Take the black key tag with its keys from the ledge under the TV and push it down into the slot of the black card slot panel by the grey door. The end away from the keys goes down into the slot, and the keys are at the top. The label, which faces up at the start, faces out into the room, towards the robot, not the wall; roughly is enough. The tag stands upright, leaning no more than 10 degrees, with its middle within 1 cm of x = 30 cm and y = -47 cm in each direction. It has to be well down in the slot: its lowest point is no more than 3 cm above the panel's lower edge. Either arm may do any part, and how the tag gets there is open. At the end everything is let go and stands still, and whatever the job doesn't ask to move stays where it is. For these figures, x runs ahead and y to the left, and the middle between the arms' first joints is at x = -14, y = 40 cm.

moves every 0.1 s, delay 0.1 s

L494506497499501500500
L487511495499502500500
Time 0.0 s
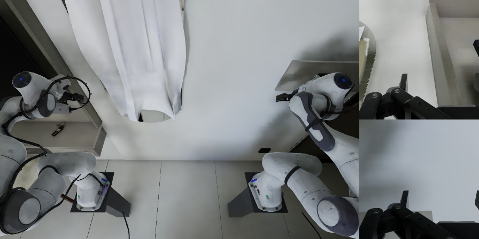C554 R650681414498587549400497501088e635641264 L354682415499587549400499499088e370640265

L469526488498506500494
L453539481497509501494
L442549476496511500489
L438554475496512500494
L438555478497513501490
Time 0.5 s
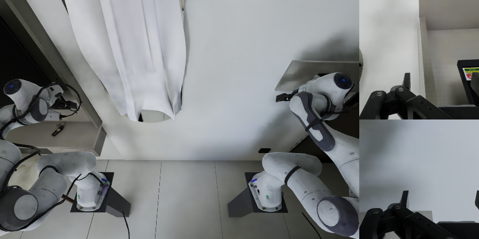C554 R650681414498587549400497501088e635641264 L341694409503590544400500506080e369640265

L438555482497513501495
L437557489497512502491
L435558494496512502500
L434560501495512503492
L432560507494512503500
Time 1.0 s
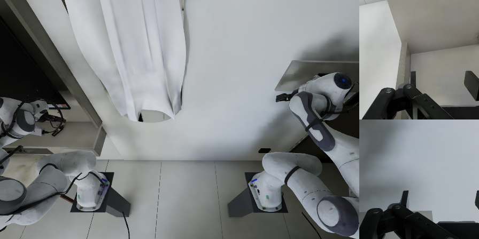C554 R650681414498587549400497501088e635641264 L321713402510590542402501520068e365637268

L430560516494513503493
L429561523494513504500
L428561527494513505494
L430559528494512505500
L446540522495508505500
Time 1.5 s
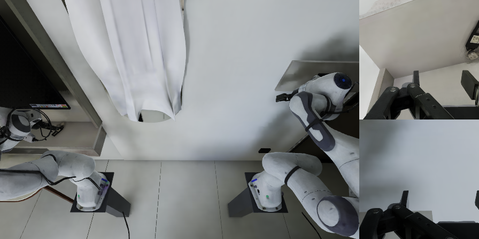C554 R650681414498587549400497501088e635641264 L298736405516591538406502534060e344626289

L448536521496508505500e457503557
L463521516498506503500e470507535
L457530517500507502500
L457533516500508501495
L456537518501508501495
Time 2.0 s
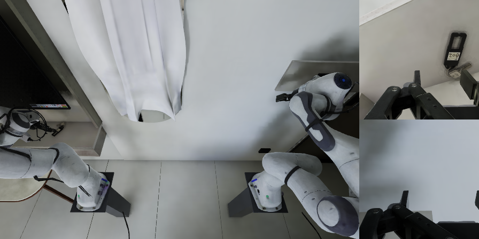C554 R650681414498587549400497501088e635641264 L281751411515594531409501542058e329625311

L468530519502507499495
L478525519503506498500
L488517515503505497500
L493511511503504497500
L496506508502503498500
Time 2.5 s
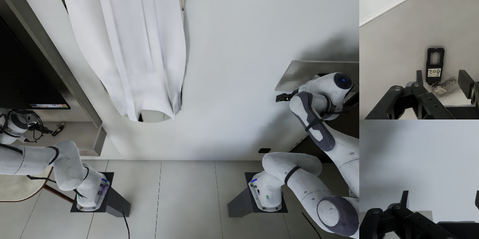C554 R650681414498587549400497501088e635641264 L269761414515595529412499547052e317633318

L497503506501503499500
L498503505501503499500
L498503505501503499500
L498503505
L498503504
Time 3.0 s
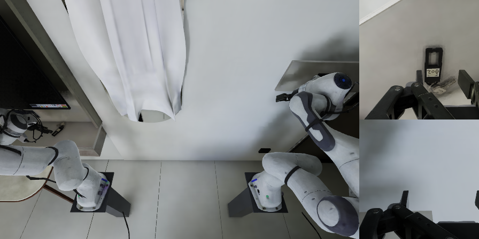C554 R650681414498587549400497501088e635641264 L269762415516594529413500549052e315634317

L499502503
hold
hold
hold
L500498498
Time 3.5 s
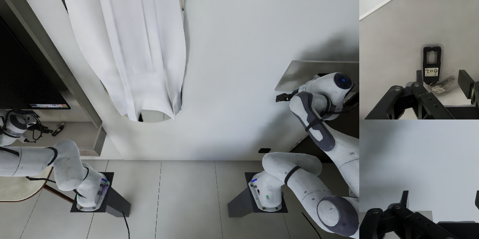C554 R650681414498587549400497501088e635641264 L268763416518594530413500550052e313636316

L500498498
L500498498
L500498498
L500498498
L500498498
L500498498
L500498498
L500498498
L500498498
L500499498
L501499499
L502500499
L502500499
L502501499
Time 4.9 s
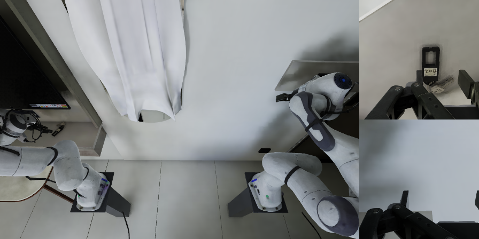C554 R650681414498587549400497501088e635641264 L268762416517594530414500550052e314636317

L502501499
L502501499
L503504500
L503507500
L503509500500498500500
L502511501
L501512502
L500513504501497501500
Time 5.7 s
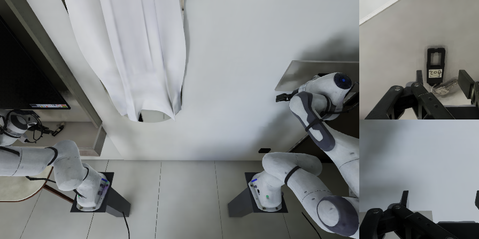C554 R650681414498587549400497501088e635641264 L270763415518594529414501551052e314636317

L499514505501497501500
L500515506501496501500
L500515507501496501500
L500515508501496501500
L500515509501497501500
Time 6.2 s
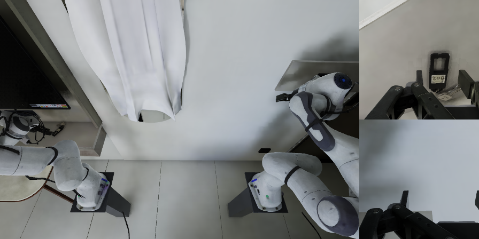C554 R650681414498587549400497501088e635641264 L270766414518594529413501550052e313636318

L499515509502497500500
L499515510502497500500
L499514510502497500500
L499515511502497500500
L500516511503497500500
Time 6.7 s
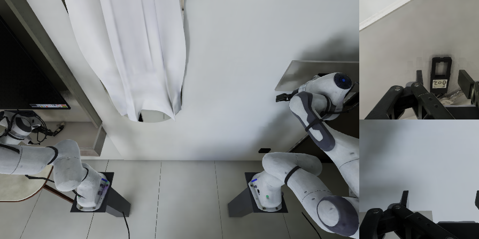C554 R650681414498587549400497501088e635641264 L271769414516595528413501549052e312637320

L500517512503497499500
L500516512503498499500
L500514511503498499500
L499511511503497499500
L498510511503497499500
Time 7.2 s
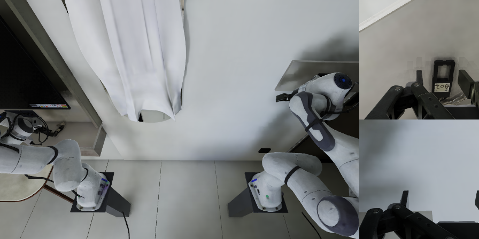C554 R650681414498587549400497501088e635641264 L272772415516595527413501549052e311638321

L497509511503497499500
L497509511503497500500
L498508510503498499500
L498507508
L497505505
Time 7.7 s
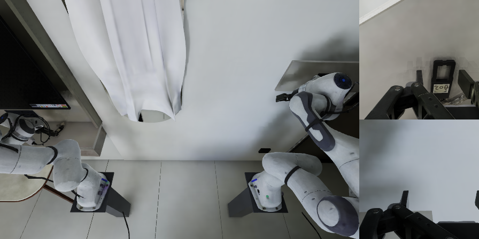C554 R650681414498587549400497501088e635641264 L272773416516594529412500548052e310639321

L496503503
L497501501
L498501500
hold
L499501498
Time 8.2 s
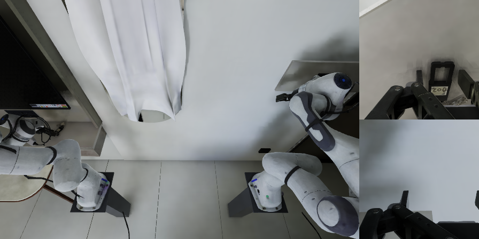C554 R650681414498587549400497501088e635641264 L271775418517593531412500547052e308642320

L499502498
L500500500500500500500
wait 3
L500498500
L500496500
L500496500
L500496500
L500496499
L500496499
L501496499
L501497499
L501497499
L501497499
L501497498
L501498498
L501498497
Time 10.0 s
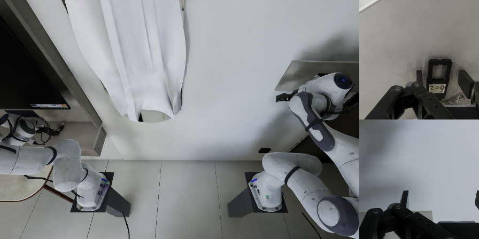C554 R650681414498587549400497501088e635641264 L271775419517593532412500547052e307642321

L501499497
L501499498
hold
hold
hold
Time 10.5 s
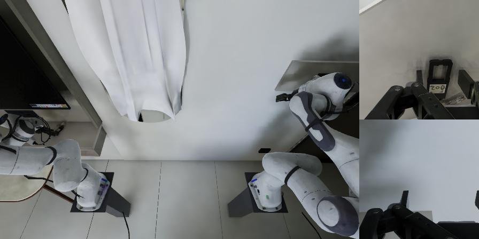C554 R650681414498587549400497501088e635641264 L271775418517593532412500547052e308642320

L500500499500500501460
L500500498500500501460
L500500498500500501460
L500500498500500501465
L500500498500500501471
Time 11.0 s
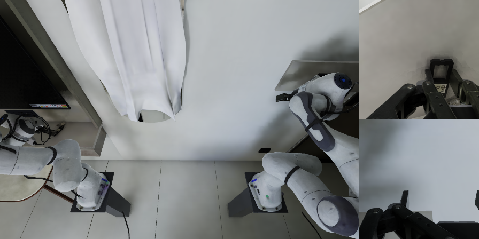C554 R650681414498587549400497501088e635641264 L271775419517593532412500547029e308642320

L500500499500500501471
L501500499500500501471
hold
hold
hold
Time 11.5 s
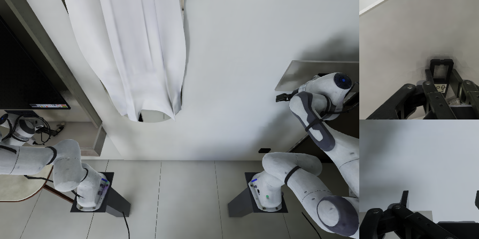C554 R650681414498587549400497501088e635641264 L271774418517593531412500547029e308642320

hold
L499494498
L499488496
L507473490
L516459484
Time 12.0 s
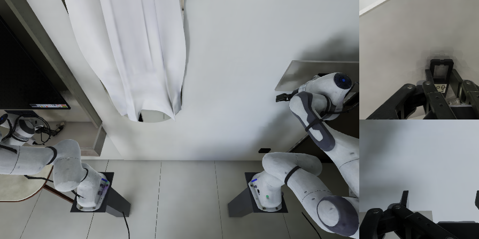C554 R650681414498587549400497501088e635641264 L271773418516593532411499546029e310640319

L533451475498501500490
L545448467496501501490
L556453462494501501490
L546470467494501502490
L546476468494501502490
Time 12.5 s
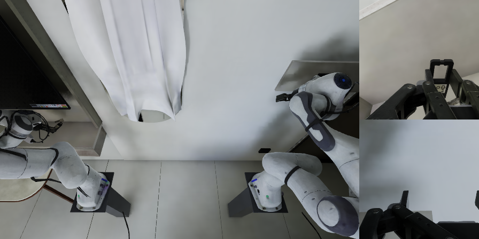C554 R650681414498587549400497501088e635641264 L283755412516593534410499544029e325628310

L534483477496501501490
L543471480498500501490
L552461479499498500490
L563450481499498501490e554514421
L570441484
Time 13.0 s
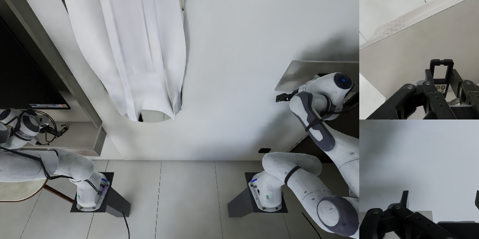C554 R650681414498587549400497501088e635641264 L302750401515596524411502545029e345621303

L572433493505500502490
L573428499507501502490
L574428503507502503490
L574430505506502504490
R491499499499502500500 L574433506505502504490
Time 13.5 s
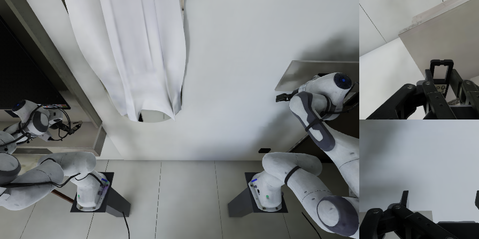C554 R650681414498587549400497501088e635641264 L331734397515597520412504547029e360627281

R482498497497503500500 L576436506504503503490
R459496493493507501494 L578440505505504502490
R438494488490511502494 L580443503505505501490
R421490486487513503490 L582448498506506500490
R414487485486514502495 L583451495507508499490
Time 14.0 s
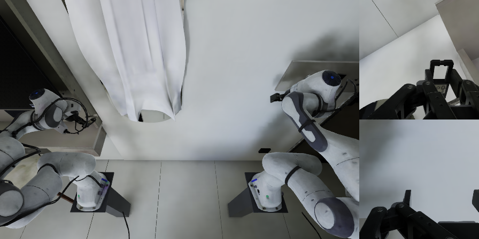C554 R642681413501589545400497507083e633641264 L359720399514597519414503552029e360638268

R412487486485515503491 L584453492508509498490
R412488488484515503495 L585454490508509498490
R412491489484516505491 L585456488509509497490
R411492489483516505495 L585456488510509496490
R411494488484516506492 L586458488512508494490
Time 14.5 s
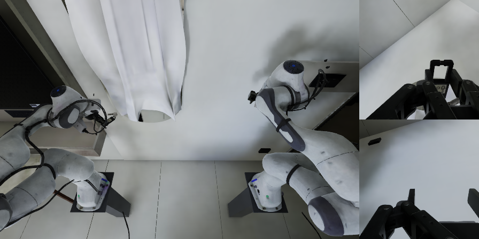C554 R607678405507595529404498528071e628636269 L395710396520596520423503563029e348642268

R411495487484516506500 L587460488513507492490
R411496486485516507493 L589464486514507490490
R412497485486517507500 L590468485514507488490
R413498484487517508494 L591474483514507487490
R413498482487518508500 L592478482513507487490
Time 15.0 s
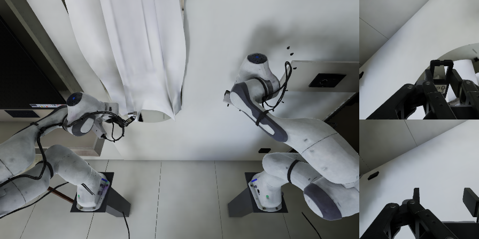C554 R577678399505599515411497545062e623628280 L425704391531591529429502571029e338642272

R413499481488518508494 L594479481513507486490
R413499480488518508500 L596479481512507486490
R413499480488517508495 L598479480512508486490
R413499479487517508500 L600479479511508487490
R414498480487517508495 L603478479509508487490
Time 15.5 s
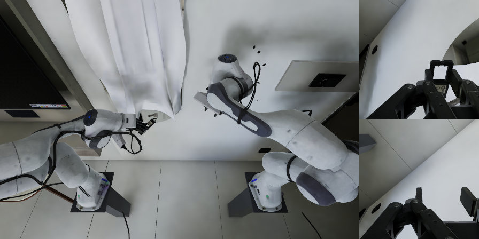C554 R541680390497600503425496566055e616622293 L459702384549577541436499577029e341630286

R414498482488517508500 L605477479508507488490
R422496486489515508500 L597478482505506489490
R430495488490513508500 L587478488504504491490
R448494491491510508500 L567477493503503493490
R462493495493507506500 L551475496503502494490
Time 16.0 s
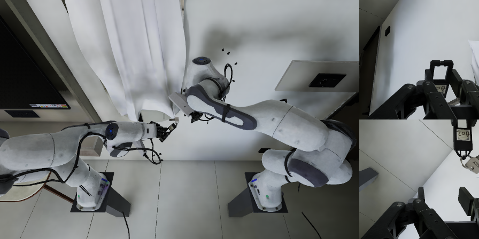C554 R515682383492600496438498578050e611619306 L486703377559569543441499581029e361619296

R478492498495504505500 L535474497503502495490
R487493500497503503500 L524473496504502496490
R492493501498502502500 L517473496504502497490
R494495500498502502500 L515474495504502497490
R494495500 L514474495504502497490
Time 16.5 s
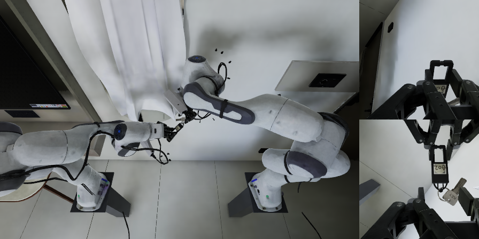C554 R507681382487599491442500581050e610618312 L496703377560568542442501581029e370617300

R495496500 L514474495504502497490
R495496500 L511477496503501497490
R497497500 L506484498
R498498500 L500491500
L496496500
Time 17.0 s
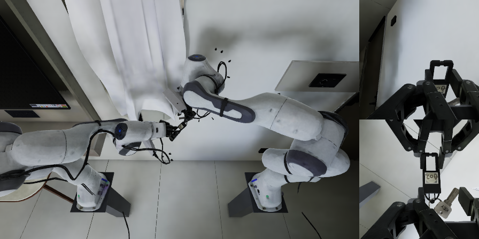C554 R506680382486599490443500582050e610618313 L500697376563565542443501582029e370617300

L495499500
L495501500
L495503500
L496503500
L496503500
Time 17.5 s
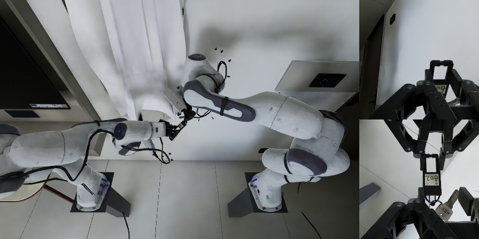C554 R506680382485598490443500582050e610617314 L500696376563564543443500582029e369617298

L498502500
hold
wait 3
R500506499
R499511498
R498519496
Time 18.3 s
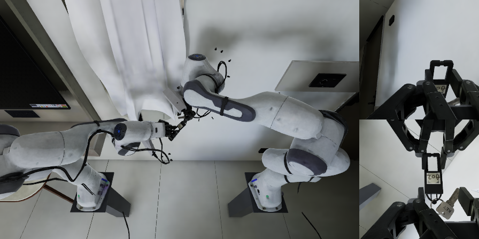C554 R506680381485598489443500582050e610617314 L499696376563564544443500582029e369618298

R498527495501501500500
R498531496
R499531497
R500527498
R500523499
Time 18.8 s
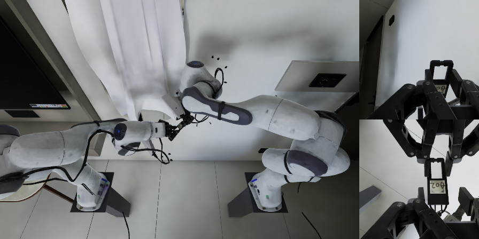C554 R504688379485598488443501582050e610618314 L499696376563564544443500582029e369618298

R500518500
R500514501
R501510502
R501507502
R501505502
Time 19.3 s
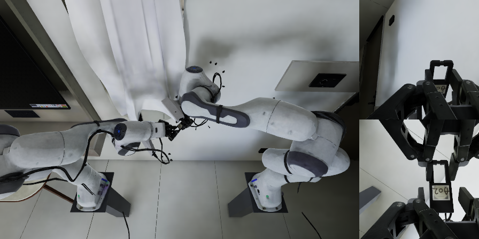C554 R504692379485598488443501582050e609618313 L499696376563564544443500582029e369618298

R501505502
R501505502
R502505502
R502504502
R502502501
hold
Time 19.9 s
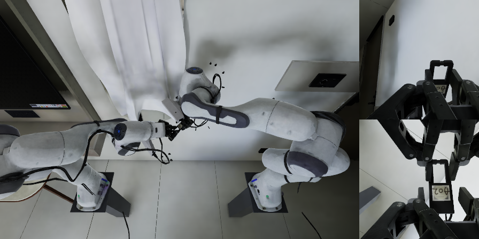C554 R504694379485598489444501583050e609618313 L499696376563564544443500582029e369618298

hold
hold
hold
hold
R501500502
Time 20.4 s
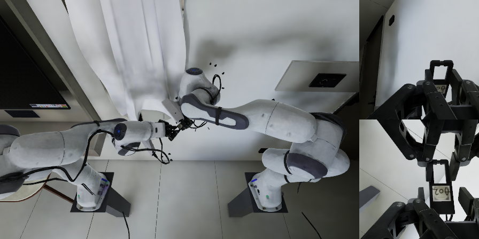C554 R504694379485598490444500583050e609618312 L499696376563564544443500582029e369618298

R501499502
R501499502
hold
hold
hold
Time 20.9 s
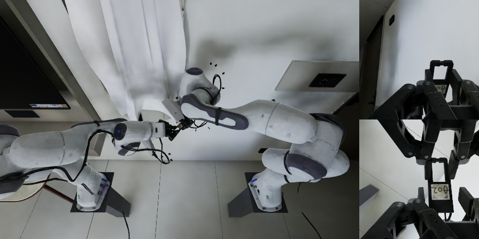C554 R504694379485598491443499582050e609618312 L499696376563564544443500582029e369618298

hold
hold
R500500498500500500460
R500500498500500500460
R500500498500500500460
R499499499500500500468
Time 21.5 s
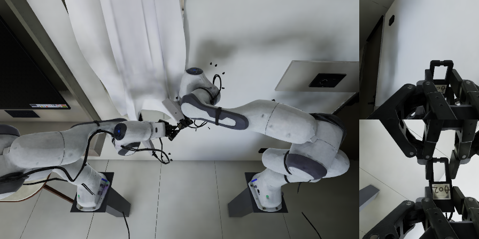C554 R504694379485598490443500582032e609618312 L499696376563565544443500582029e369618298

R499499499500500500468
R499499499500500500468
hold
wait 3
L500500499500500500526
L500500499500500500526
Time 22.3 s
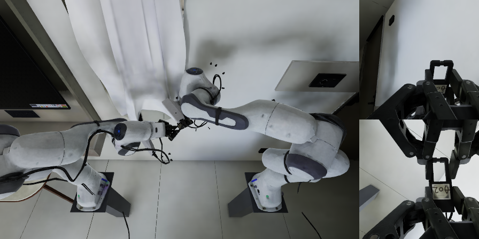C554 R504694379485598490443500582032e609618312 L499696376563565544443500582029e369618298

L500500499500500500526
L500500500500500500518
L499501501500500500506
R501499503 L498502502
R501499503 L498502502
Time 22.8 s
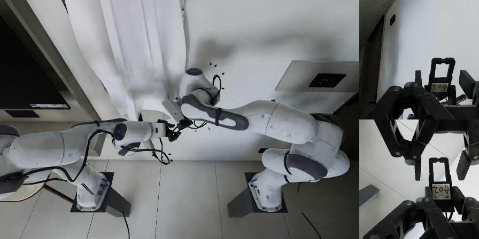C554 R504694378485598490443500582032e609618311 L500696375563564543443500582055e369618298

R501500502 L498502502
R500500502 L498502502
L498502502
L498502502
L498502502
R502495502 L495498500
R505489504 L493494497
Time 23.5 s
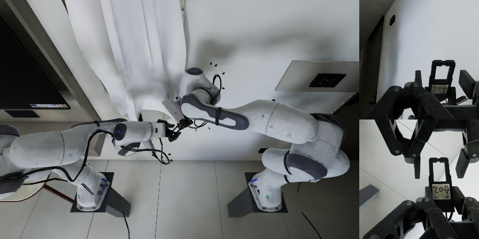C554 R504693379485598490443499582032e609618311 L499696375563564543443500582055e368618298

R521478509502498499490 L485485490500500500514
R537470513503494497490 L477477483500500501514
R557467516506489494490 L469470478501500501523
R570467519509486491490 L463464476502500501511
R580471520512484489490 L463466477502500500516
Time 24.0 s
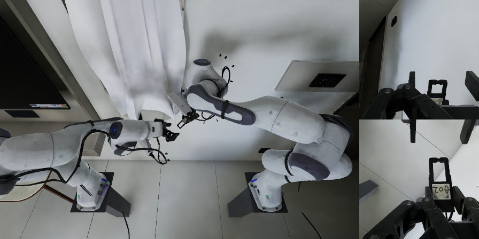C554 R513685385486599491440498580032e612618309 L496692373563565542443501582074e362619295

R586476520514483487490 L465471479502499500507
R590480520514482487490 L472479484501499500508
R593483519514481486490 L479487489
R594484519513481486490 L486493493
R595485518513481487490 L492498495
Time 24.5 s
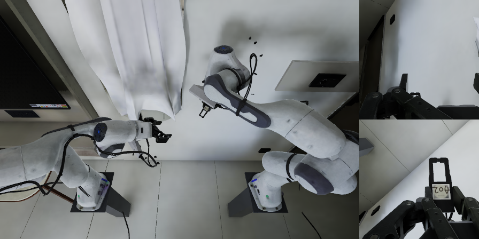C554 R542672395498600505424495565032e616620297 L487682367563564544443499582088e347627286

R595487517512482487490 L495500495
R595488516512483488490 L496500495
R594489515513484489490 L496500495
R592490516513485490490 L497500495
R591492515514486491490 L497499496
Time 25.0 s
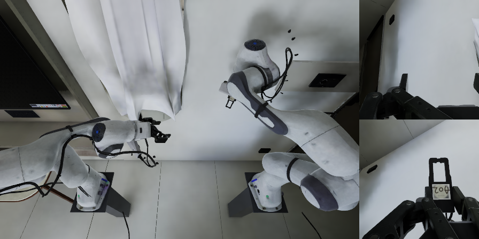C554 R575663404507597522412496547032e622625285 L486682367562564544442500582088e346628285

R591494514514487492490 L497498497
R591495514514487492490 L497498499
R590496513514488493490 L498499500
R589496512514488493490
R587497512513488493490
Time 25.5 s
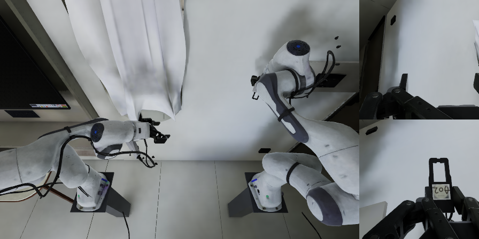C554 R609655412509591541406494534032e627632273 L485682366563565544442500582088e345629285

R586497512513488493490
R585497513513488493490
R584497514513488493490
R583497515512489493490
R582497516512489493490
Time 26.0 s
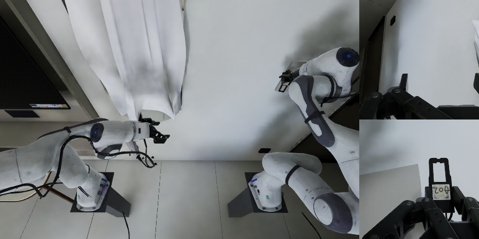C554 R639649417507582557403493522032e632638267 L485682366562565544443500582088e345629285

R581496516512489493490
R579496517511489493490
R575496518511489493490 Le503501496
R563497520509490493490 Le503501496
R553497522507490494490
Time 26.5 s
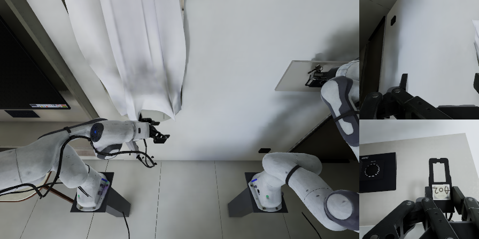C554 R676643422503568574401494510032e641639266 L485682366563565543443500582088e345629285

R536499522503492494490
R524501521501494494490
R512503519498496494490
R504505517497497494490 L500498502
R500507515496498494490 L500497502
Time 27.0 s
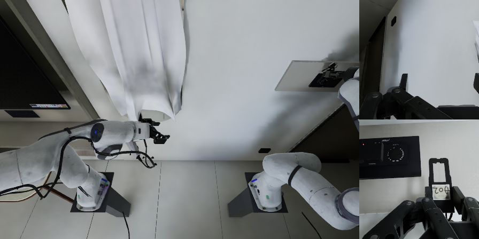C554 R689640424499561579400495503032e649639267 L485683366562565543443500582088e345629284

R499508514496498495490 L501497501
R499508513496498495490 L501497500
R499507513497498495490 L501498499
R499506512497498496490
R499504509498499497490
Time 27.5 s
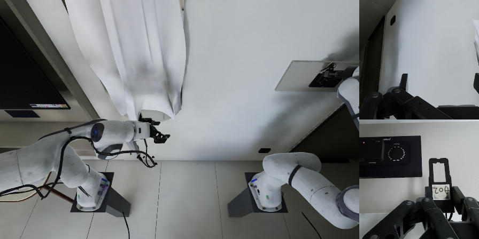C554 R689641426500562578400497502032e650638268 L485682366563565544443500582088e346629284

R500502505
hold
R500499498
R499498497
R499499497
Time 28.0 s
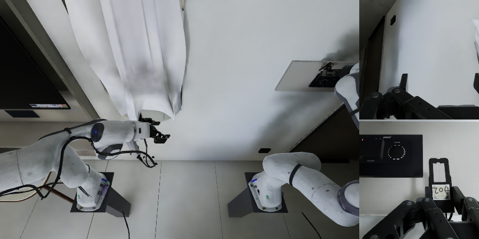C554 R689642428501564577400500501032e650636271 L485682366563565544443500582088e345629284

R499500497
R498500497
R498500497
R498500497
R499500497
R499501497
R499501497
R499501497
R498501497
R498501497
R497501498
R498502498
R498502499
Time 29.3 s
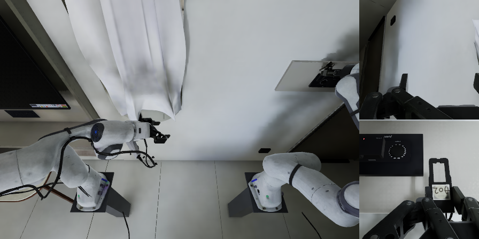C554 R690642428501563577400500501032e650636270 L485682366562565544443500582088e345629284

hold
hold
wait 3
R508500502
R516500504
R535500509
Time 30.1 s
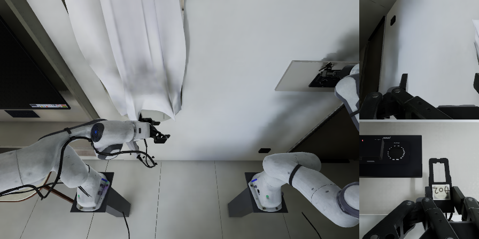C554 R689642427501563577400499501032e650636270 L485682366562565544443500582088e345629284

R552500514501499501490
R563499520
R567499527
R559502531
R550504532
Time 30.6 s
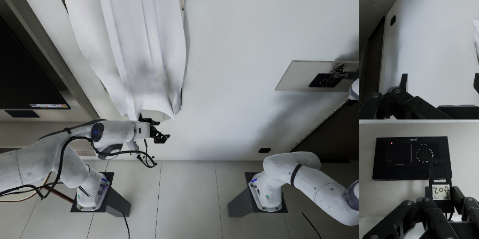C554 R706644427498561579400497500032e656636272 L485682366562565544443500582088e345629284

R538505530
R529506527
R521504522
R516501519
R512499515
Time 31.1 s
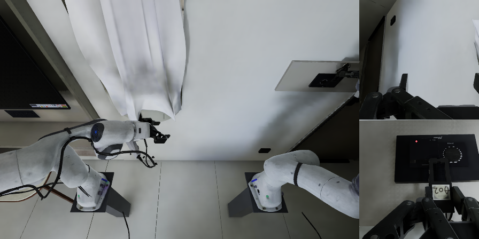C554 R716647432498562578400497500032e662633279 L485682366562565544443500582088e345629284

R510497514
R510497513
R510497513
R509497513
R508498513
R505499511
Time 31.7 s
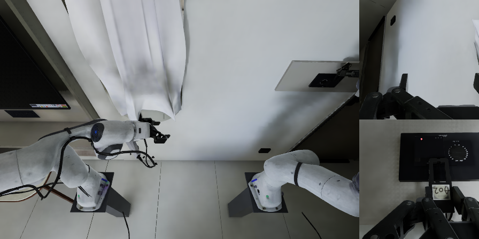C554 R718647434499562578400498500032e663632281 L485682366562565544443500582088e345629284

R503500507
R501501502
hold
R499500497
R499500496
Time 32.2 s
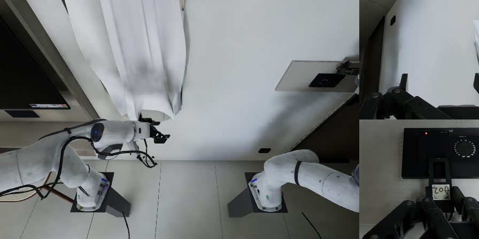C554 R719647437500563578400499501032e663629285 L485682366562565544443500582088e345629284

R498500496
R498499497
R498499497
R498501497
R498503498501499501490
R498506498
R497508499
R497509499
R496510500
R498509500
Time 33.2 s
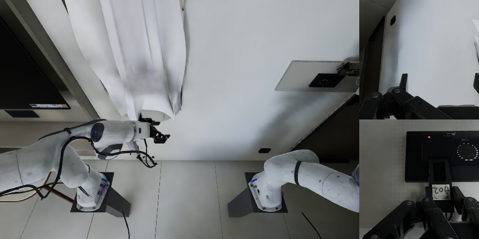C554 R720648436500563577400499501032e663630284 L485682366562565544443500582088e345629284

R499507500
R500506500
R502506501
R501507500
R500509499
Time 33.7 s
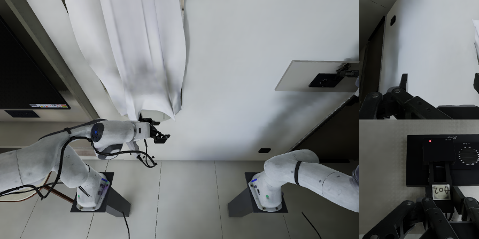C554 R721650436499563577400498501032e663630284 L485682366562565544443500582088e345629284

R498510498
R496511498
R495511498
R494512498
R493512497
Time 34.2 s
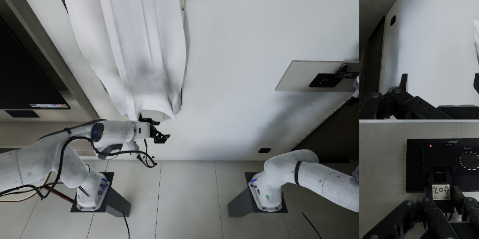C554 R721652437499563578400498501032e663630284 L485682366562565544443500582088e345629284

R492510497
R493510497
R493511497
R494512497
R495514497
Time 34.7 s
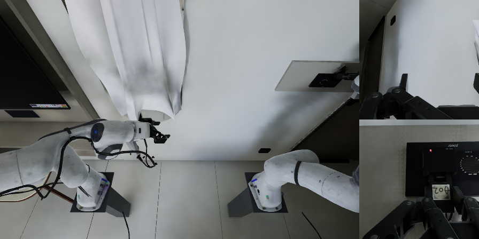C554 R721654437500563578400498501032e663630284 L485682366562565544443500582088e345629284

R496516497
R497517498
R497516498
R497515498
R498510499
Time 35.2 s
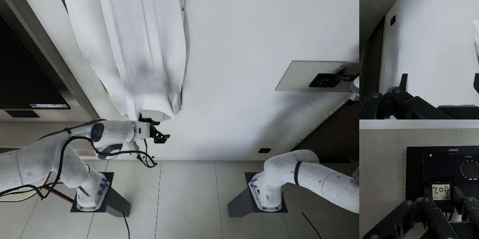C554 R721656436499563578400498501032e663631283 L485682366562565544443500582088e345629284

R497505500
R497505500
R498505499
R498505499
R498505499
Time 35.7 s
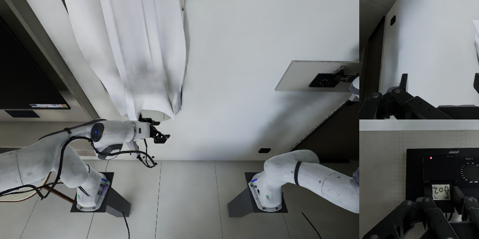C554 R721657436499562578400498501032e664631283 L485682366562565544443500582088e345629284

R498505499
R498505499
R498505499
R498505499
R498505499
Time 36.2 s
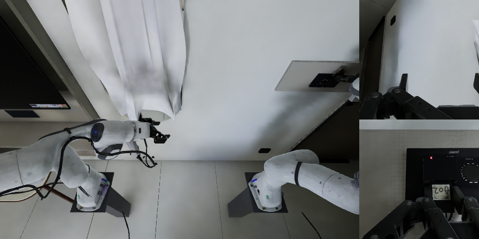C554 R721657436499561579400498500032e665632282 L485682366562565544443500582088e345629284

R498505499
R498502499
R498500499
R498500499499500501516
R498500499499500501516
R498500499499500501516
R498499499499500501509
R499494499
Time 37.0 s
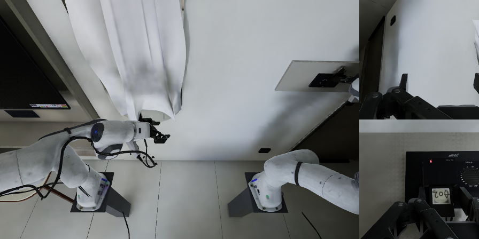C554 R720659436499562578400498500048e665632282 L485682366562565544443500582088e345629284

R499493500
R499493500
R499493500
R499494499
R499496499
R500498499
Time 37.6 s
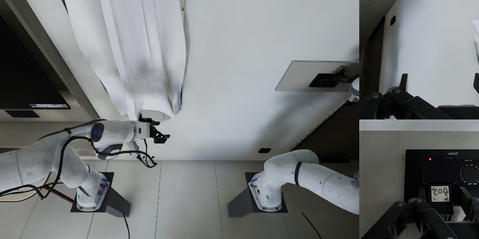C554 R720657436499562579400498500048e665632282 L485682366562565544443500582088e345629284

R500497493
R500495488
R500489471500500500507
R501484455500501500507
R501481444500501500518
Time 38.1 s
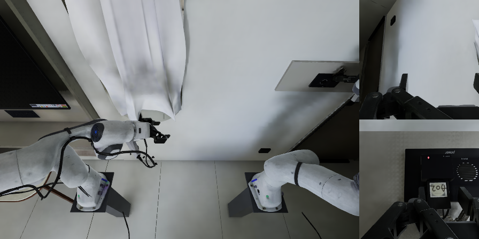C554 R720656434498562578400497499049e664633281 L485682366562565544443500582088e345629284

R500480440501501500512
R498485453501500500515
R497491467
R496499484
R496504496
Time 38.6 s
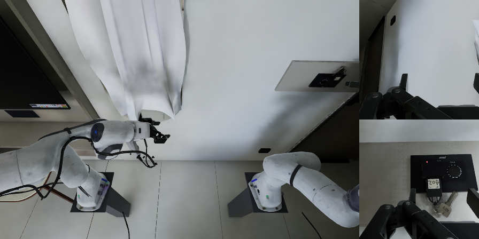C554 R721647414498562579400496500071e657640269 L485682366562565544443500582088e345629284

R496506502
R497507504
R497507504
R499506503
R501504502
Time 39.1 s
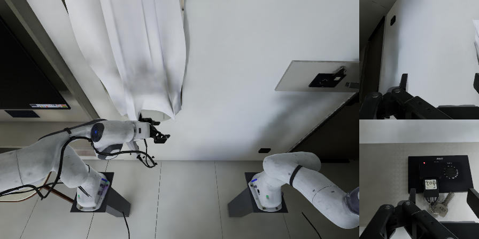C554 R720648413497562578400496499071e657641267 L485682366562565544443500582088e345629284

R503502501
R503501501
R504500501
R503501501
R503501501
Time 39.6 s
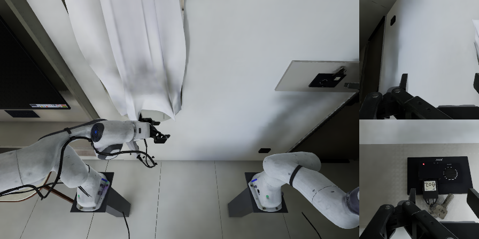C554 R720648413497562578400497499071e656641267 L485682366562565544443500582088e345629284

R502501501
hold
hold
hold
hold
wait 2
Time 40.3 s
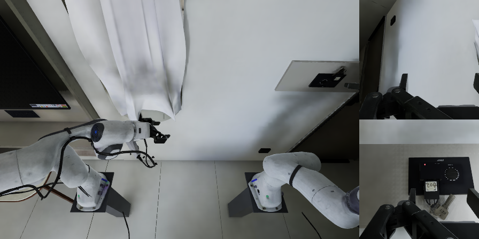C554 R720649413498562578400497500071e656641267 L485682366562565544443500582088e345629284

hold
hold
hold
hold
hold
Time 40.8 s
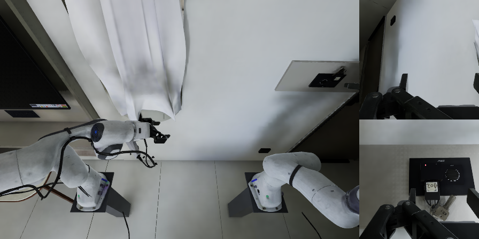C554 R720649413498562578400498500071e656641268 L485682366562565544443500582088e345629284

hold
hold
hold
hold
hold
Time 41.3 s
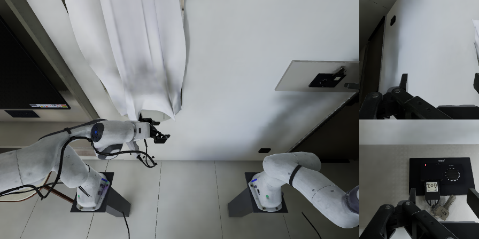C554 R720649413498562578400498500071e656641268 L485682366562565544443500582088e345629284

hold
hold
hold
hold
hold
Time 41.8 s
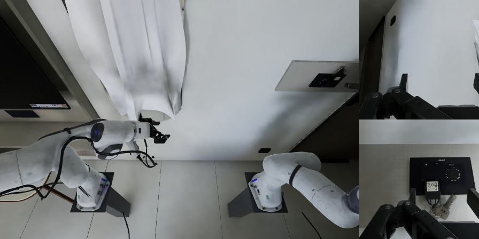C554 R721649413499562578400498500071e656641268 L485682366562565544443500582088e345629284

done
